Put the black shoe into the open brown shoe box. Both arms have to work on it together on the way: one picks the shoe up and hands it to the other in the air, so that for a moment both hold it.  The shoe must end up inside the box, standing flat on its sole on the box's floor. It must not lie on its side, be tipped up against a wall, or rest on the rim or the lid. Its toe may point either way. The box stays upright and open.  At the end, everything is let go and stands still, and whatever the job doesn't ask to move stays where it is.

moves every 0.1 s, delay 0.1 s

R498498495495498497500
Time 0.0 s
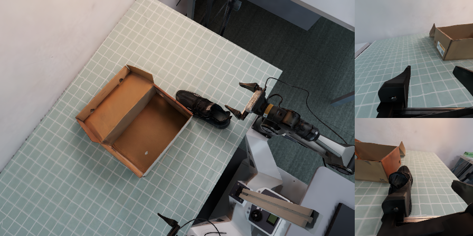C578 R553723320425537554555490583101 L472724195424538552561513578101

R496497490489496494500
R493494486484495490500
R492491484481495487500
R491490485482496484500
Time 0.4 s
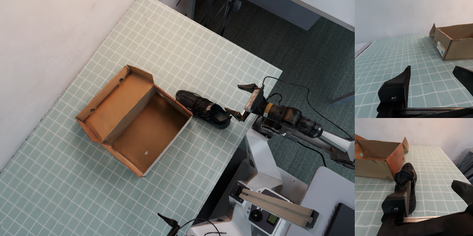C578 R552722316425548546551497586101 L472724195424538552561513578101

R491490485482497483500
R489491485483499481500
R487491484484500480500
R486490485488503479500
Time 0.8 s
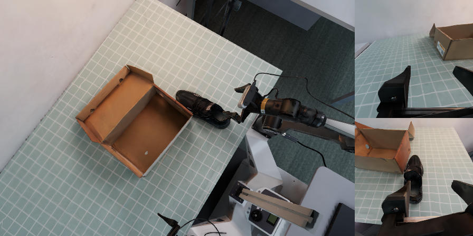C578 R549719311433567533547504588101 L472724195424538552561513578101

R487490490492505480500
R490492494496505484500
R491494496499504487500
R492496496500503489500
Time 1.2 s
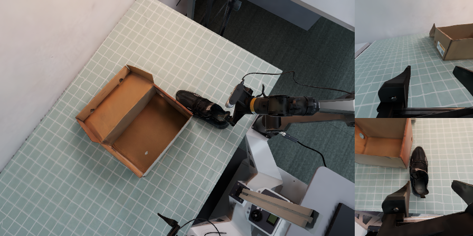C578 R545716306452584524550505586101 L472724195424538552561513578101

R492496496501503491500
R493496497501503492500
R494496498501503493500
R494496498501503493500
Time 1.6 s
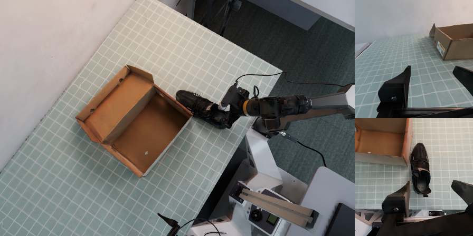C578 R542715303461589524553500585101 L472724195424538552561513578101

R494497498502502493500
R495497499502501494500
R497498501502501496500
R499499503
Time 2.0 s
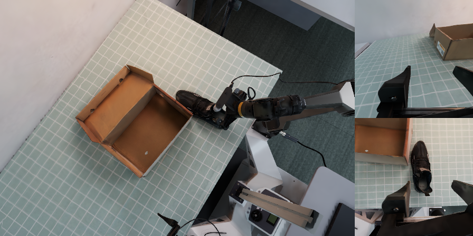C578 R540714302466591524554497584101 L472724195424538552561513578101

R500499503
R500499503
R499499503
R499499502
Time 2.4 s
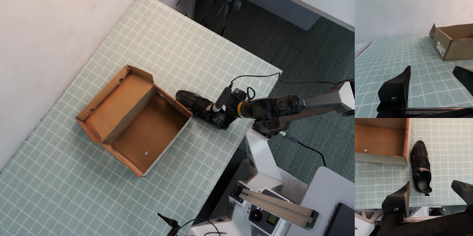C578 R540714302468591525554496584101 L472724195424538552561513578101

hold
hold
hold
hold
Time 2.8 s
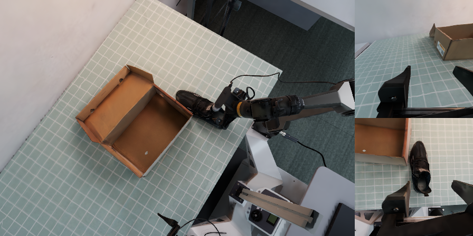C578 R540713303468591526554495584101 L472724195424538552561513578101

R499515500
R498530501500500502500
R498533501
R497538501
R496538501
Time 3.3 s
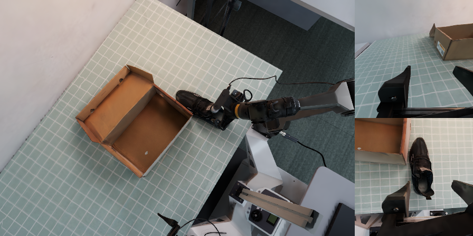C578 R540721303468591526555495584101 L472724195424538552561513578101

R497538500
R498531500
R498526501
R498522500
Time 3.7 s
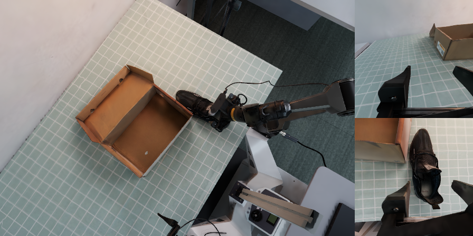C578 R539731303468591527554495584101 L472724195424538552561513578101

R499520501
R500517501
R501514501
R502513501
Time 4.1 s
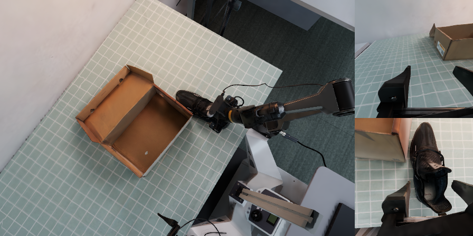C578 R538737303467591526554495584101 L472724195424538552561513578101

R502512501
R502513501
R502510501
R502508501
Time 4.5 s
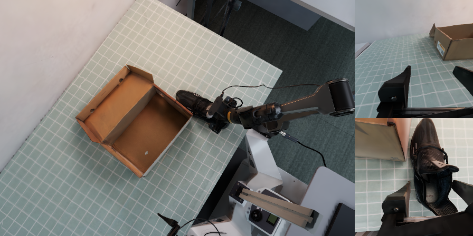C578 R538740303467591527554495584101 L472724195424538552561513578101

R503506501
R503506501499501499460
R504505501499501499460
R503504501499501499460
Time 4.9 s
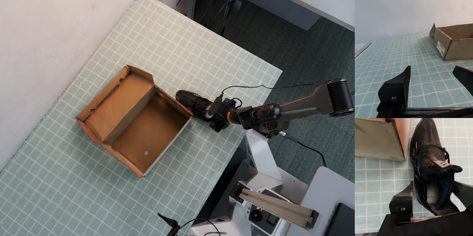C578 R538741303467591527554495584082 L472724195424538552561513578101

R502504500499500499460
R502504500499500500460
R502504500499500500460
R502503500
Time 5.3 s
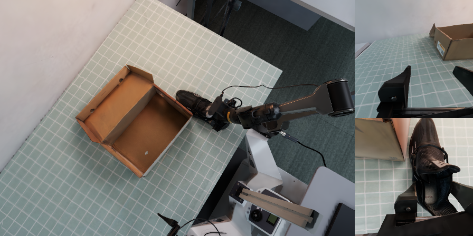C578 R538741304468591527554495584077 L472724195424538552561513578101

R502503499
R502503500
R502503500
R502503500
R502503500
R502503500
R502503500
R507489505 L501491504504500495500
R512475511500499500490 L503482508508499489500
R514464514500499501490 L503475511511498486500
R511455513500500503490 L504474513512499484500
R506452510500500506490 L504477513512499484500
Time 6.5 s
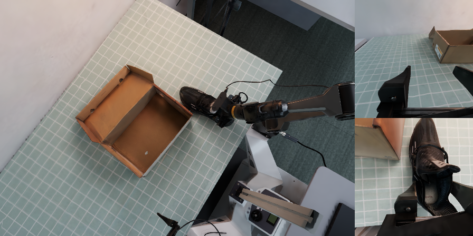C578 R543736307470592527555494583077 L473719196426541554560503580101

R503449506499499508490 L504478514511499484500
R503448504499499509490 L503478514511498484500
R502447502500499510490 L503478515511498484500
R496444498501493510490 L503475518512498481500
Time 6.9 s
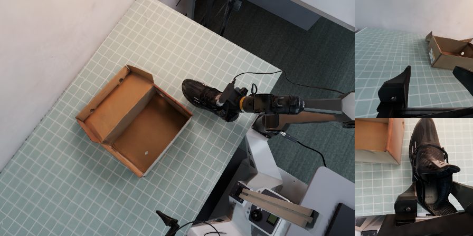C578 R545722310465590526555497583077 L473712200432546557558485580101

R490440495502488510490 L503472521513497478500
R482448492504482507490 L502470524513497476500
R477457489506478505490 L502470526513496476500
R474468488507477504490 L503471529512496475500
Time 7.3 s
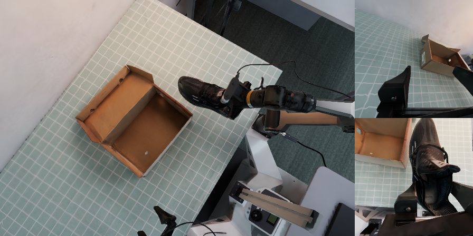C578 R543708309458588523547499588077 L474704205440551561551466579101

R472475488507476503490 L503472530511495475500
R470479486507476502490 L502474530509494475500
R469480486507476503490 L501476530508493475500
R467480485508476504490 L502478532507494475500
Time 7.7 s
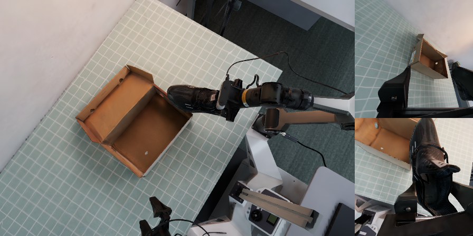C578 R535702306454587518521492597077 L474693216452558566532441574101

R466481485508476504490 L503479534506494475500
R464482485508476505490 L505481536505494475500
R463482485508476506490 L507482537505494474500
R463482484508476507490 L508484539504493474500
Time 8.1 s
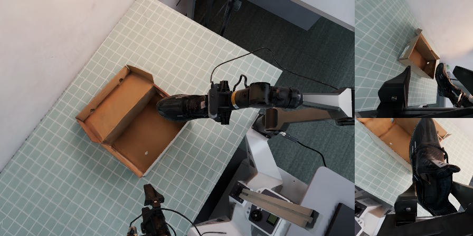C578 R526700302453587513496483598077 L475686227463564567510431572101

R462482484508476507490 L509485540503493474500
R462482483508476508490 L510488541502492474500
R462482483508476508490 L512490541502492473500
R462482483509477509490 L514492542500492474500
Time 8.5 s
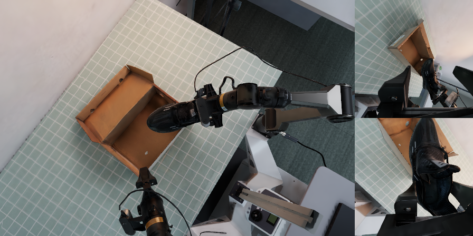C578 R516700298450586508471475592077 L476681240476570567484429569101

R462481483509477509490 L516494542499492474500
R463481483508479509490 L517496540498492476500
R467481485507481509490 L517499535498493478500
R472481486506484509490 L516500529498494481500
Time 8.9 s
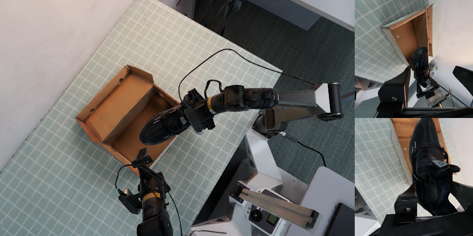C578 R506699294447585503450466579077 L480680253489575565460437566101

R480482489503490509490 L512500518498497488500
R482482490502492509490 L511500515498497490500
R483482491502493508490 L511501514498498491500
R483482491502492508490 L511501514498498491500
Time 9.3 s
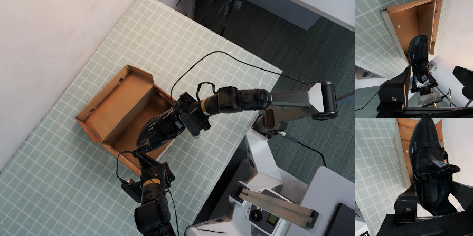C578 R502699292446584502442461572077 L482680259495577563449443565101

R484481491501493508490 L510502512498498492500
R485482492501494508490 L509501511499498493500
R486482492500495508490 L509500510499498494500
R486482492500495508490 L509500510499499494500
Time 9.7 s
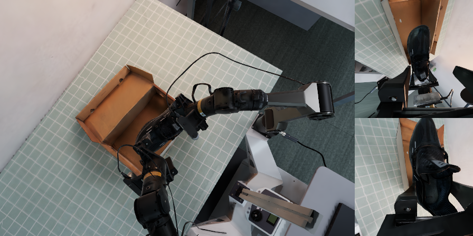C578 R499699291445583500437458566077 L484680263498578562443448564101

R487481492500495508490 L509501509498499494500
R488481492500496508490 L508501507498500495500
R490481493499497508490 L507501504499500496500
R492482493499498508490 L506500503499501497500
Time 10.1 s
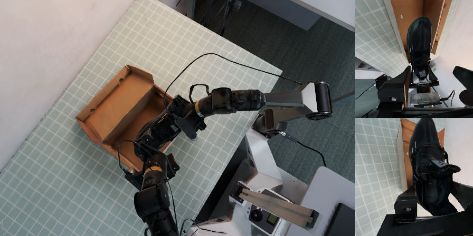C578 R497699291444583499435457562077 L485680266500579561439452563101

R492482494499499507490 L506500502
R493482495498499507490 L505500502
R493483495498500507490 L505500501
R494485497499500506490 L504500501
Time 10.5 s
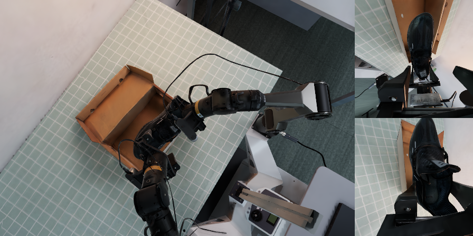C578 R496698290443582499435456562077 L485680266501579561439453563101

R497489498499500504490 L503500501
R499492498499500503490
R500495499
R501497500
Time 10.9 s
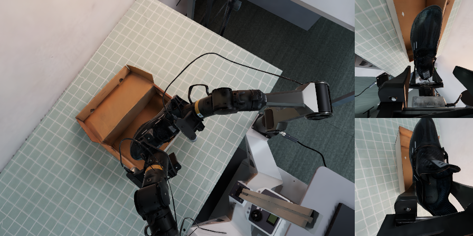C578 R494695289440580498436454562077 L486680267503580561439453564101

hold
hold
hold
hold
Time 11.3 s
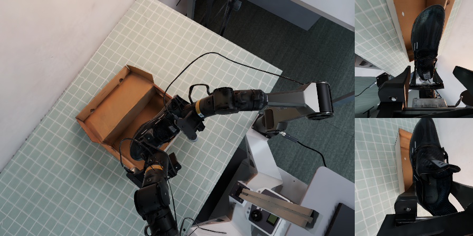C578 R494694289439579497437453562077 L486680267503580560439453564101

hold
L501509509500500499500
L503517518500501498500
L503523523
L502524523
L501522520
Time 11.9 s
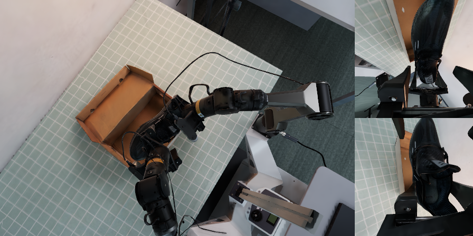C578 R494694289439579497437453562077 L487684270505580560439455565101

L500517515
L499513512
L498511510
L498511509
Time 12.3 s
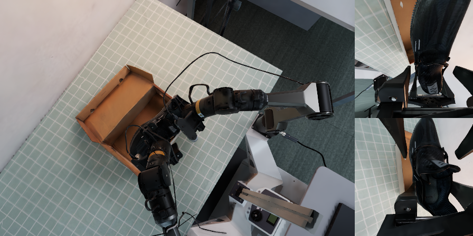C578 R494694289439579497437453562077 L488690276505580560439455565101

L499510508
L499510507
L499509507
L498508506
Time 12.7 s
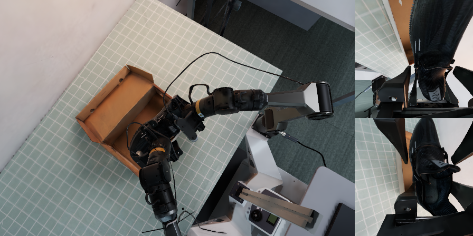C578 R494694289439579497437453562077 L488693278506580560439455565101

L498507505
L499506503
L499504502501500500460
L499503502501500500460
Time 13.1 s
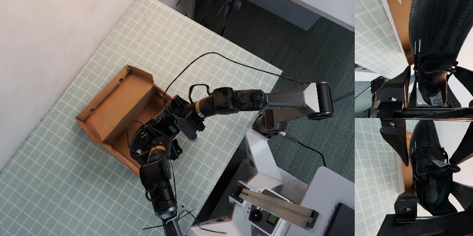C578 R494694289439579497437453562077 L488695279505580560439455565101

L498502501501499500460
L499502501501499501460
L499502501501500501460
L499502501501500501460
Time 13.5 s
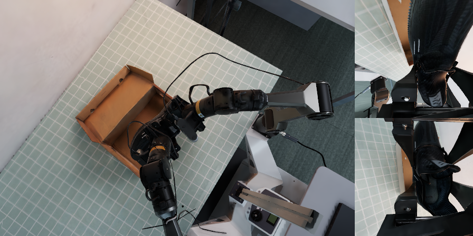C578 R495695289439579497436453562077 L488695279506580560438455565078

R499498500
R498498500
R498498500
R499498499
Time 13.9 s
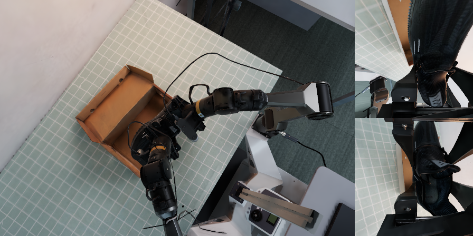C578 R495695289439580498436453561077 L488695280506579561438455564078

R499498499
R499498499
R499498500
R499498500
R499499500499501500525
R499499500499501500525
R499499500499501500521
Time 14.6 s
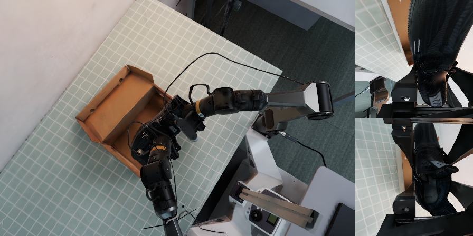C578 R495695289439579498436453561080 L488695280505579561438455564078

R503507500502499497500 L500495501
R504509501502498497500 L500494501
R504508501502498497500 L500494501
R504508501502498497500 L500494501
R514498504502498497500 L500495501
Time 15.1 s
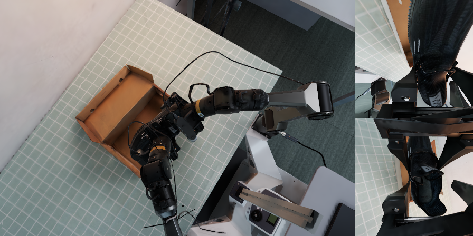C578 R493692289437577497439453564100 L488697279505580560439455565078

R525488507501499497500 L500496500
R526485507 L501497500
R530483509 L496499501499498497490
R533482511500500500500 L491500503498497495490
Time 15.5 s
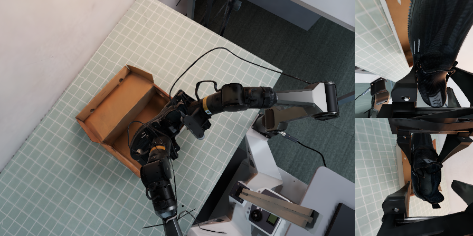C578 R499689290438578497437452562100 L488696280505580560439455565078

R537479513 L488503504497496494490
R527487509 L491505503498497495490
R529495509501501500500 L490506503498497495490
R534498511502502501500 L487506505497496493490
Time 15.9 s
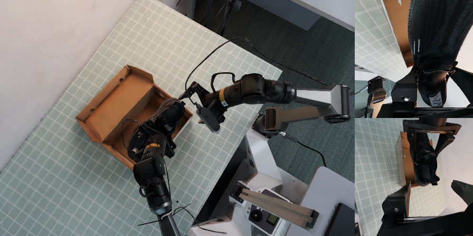C578 R509681294436576498439450561100 L484696281507581559435459564078

R538498513502502502500 L485506506497496492490
R530499510 L487505504497497494490
R525501508502501501500 L489505503498497494490
R522503507502502501500 L491505503498498494490
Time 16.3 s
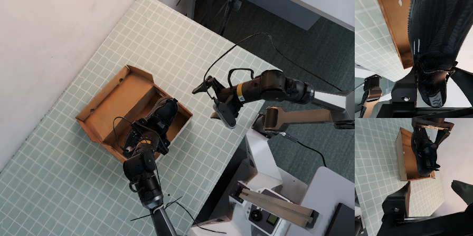C578 R519679298432574501442446561100 L479698282509582557430465562078

R522503507502503501500 L492505503498498494490
R519503506501503501500 L493504502498498495490
R515503505501502501500 L494504502498498496490
R513504503 L496503501499499497490
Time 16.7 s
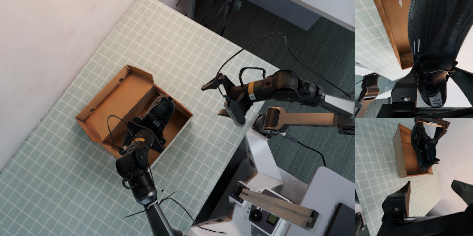C578 R525678300430571505446443561100 L476699284512582556427469561078

R511504503500501500500 L497503501499499497490
R510504502500502500500 L497503501499499497490
R510504502 L497503501499499496490
R510504502500502500500 L497502501499499496490
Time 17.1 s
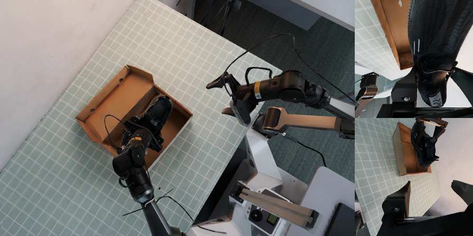C578 R529678302428569507448440561100 L474699284513582556425471560078

R507504503 L499502500499500497490
R504504501
R502504500 L502501499
R502505499 L502501500
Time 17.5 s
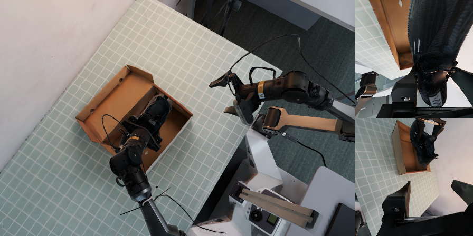C578 R530678302428568509450439561100 L473699284514582555425473560078

R502505499 L502502500
R502505499
R501504499
R501502500
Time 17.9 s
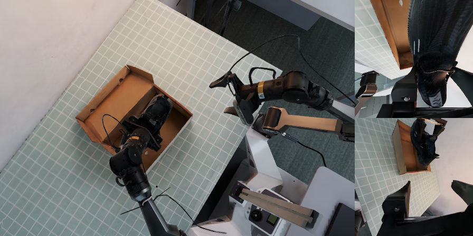C578 R531678302428569509449439561100 L474700285515582555425473560078

hold
hold
hold
hold
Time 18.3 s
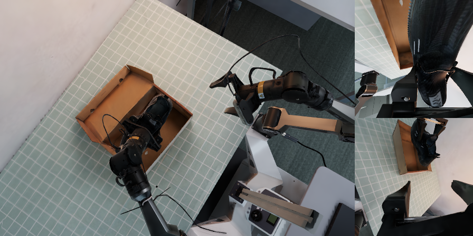C578 R531679302429569509449440562100 L474700285515582555425473560078

L499516501497499497490
L499531503493498494490
L499533503493498494490
L498538503492498493490
L497539503493499493490
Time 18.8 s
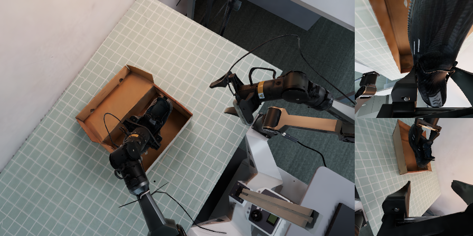C578 R531679302429569509449440562100 L474708285519584551423481560078

L495542504493500493490
L497532502495501495490
L497532502496501496490
L497531503497501496490
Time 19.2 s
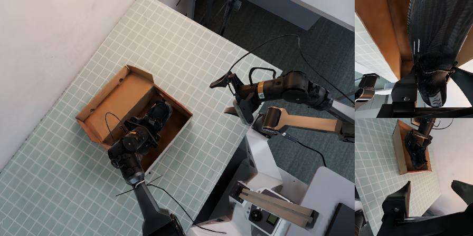C578 R531679302429569509449440562100 L472720286525586544421492561078

L497533503497501496490
L497530503497501497490
L498525502
L498519502499501499490
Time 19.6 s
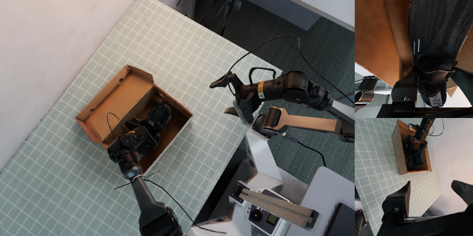C578 R531679302429569509449440562100 L472731287529587540421498562078

L498515502
L498513502500500499490
L499512501
L499511501
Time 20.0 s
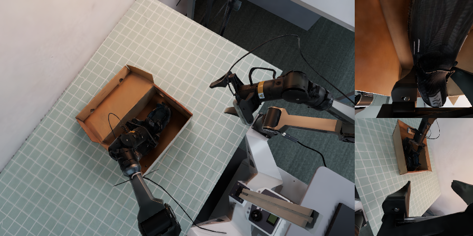C578 R531679302429569509449440562100 L471735287530587539422499562078

L499510501
L499510501500500499490
L499509501
L500506500
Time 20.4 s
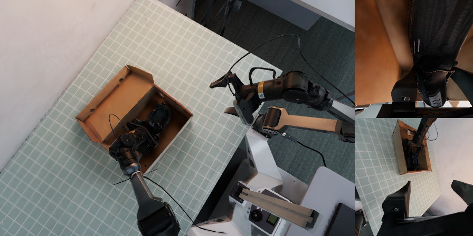C578 R531679302429569509449440562100 L471739287531587539421500562078

L500503500
L500503500
L500503500
L500503500
L500503500
L500503500
L500503500
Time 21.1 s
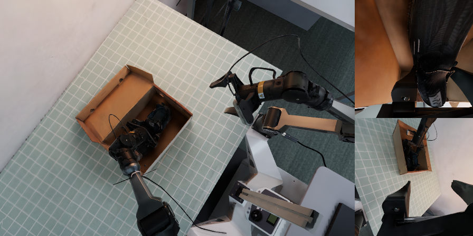C578 R531679302429569509449440562100 L471739287532586539421501562078

L499503500
L499502500
L499502500
L499502500
L499502500
L499502500
L499502500
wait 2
L500501500499500500524
L500501500499500500524
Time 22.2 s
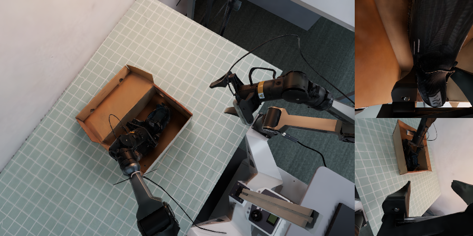C578 R531679302429569509449440562100 L471739287532586539421501562078

L499501500500500500520
L501497498
L502496498
L503496498
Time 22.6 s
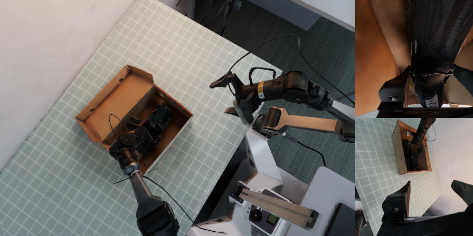C578 R531679302429569509449440562100 L471741288531586540421500562100

L502496498
L499479496501499501500
L497463494502498502500
L496445491505497503500
L495436489506496504500
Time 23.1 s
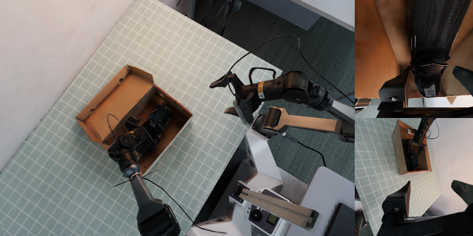C578 R531679302429569509449440562100 L470734287529586542421497561100

L495432486508495504500
L497432483509494505500
L501437473508494505500
L505444464507494504500
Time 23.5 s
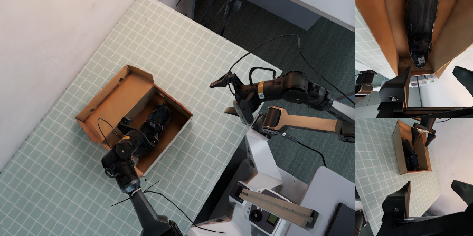C578 R531679302429569509449440562100 L469711284522582553418486555100

L504467472503496502500
L502486485
L501501495
L501505497
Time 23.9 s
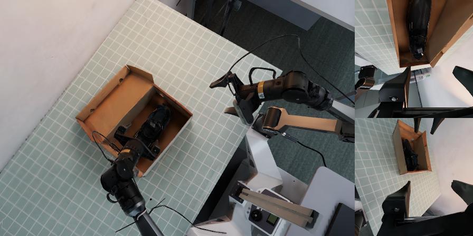C578 R531679302429569509449440562100 L470698276517580558417480551100

L501505497
L500504497
L501504498
L500502499
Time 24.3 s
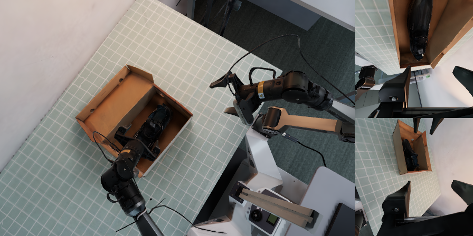C578 R531679302429569509449440562100 L470699276517580557416481551100

hold
hold
hold
hold
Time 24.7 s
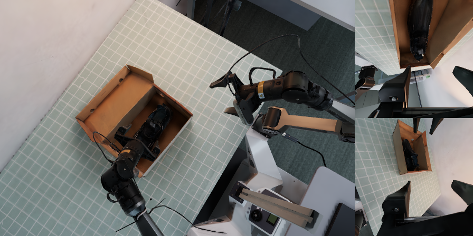C578 R531679302429569509449440562100 L470699276517580557416481551100

hold
hold
hold
hold
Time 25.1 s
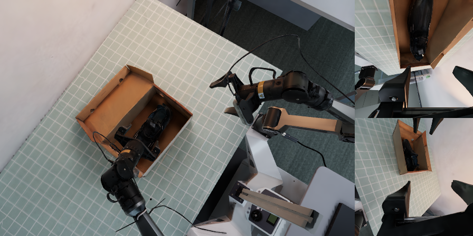C578 R531679302429569509449440562100 L470699276517580557416481551100

hold
hold
hold
hold
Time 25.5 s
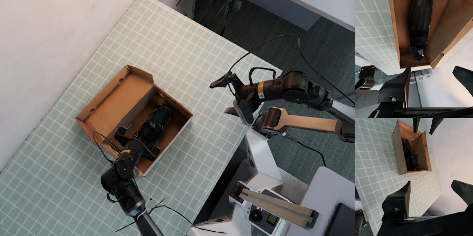C578 R531679302429569509449440562100 L470699276517580557416481551100

done
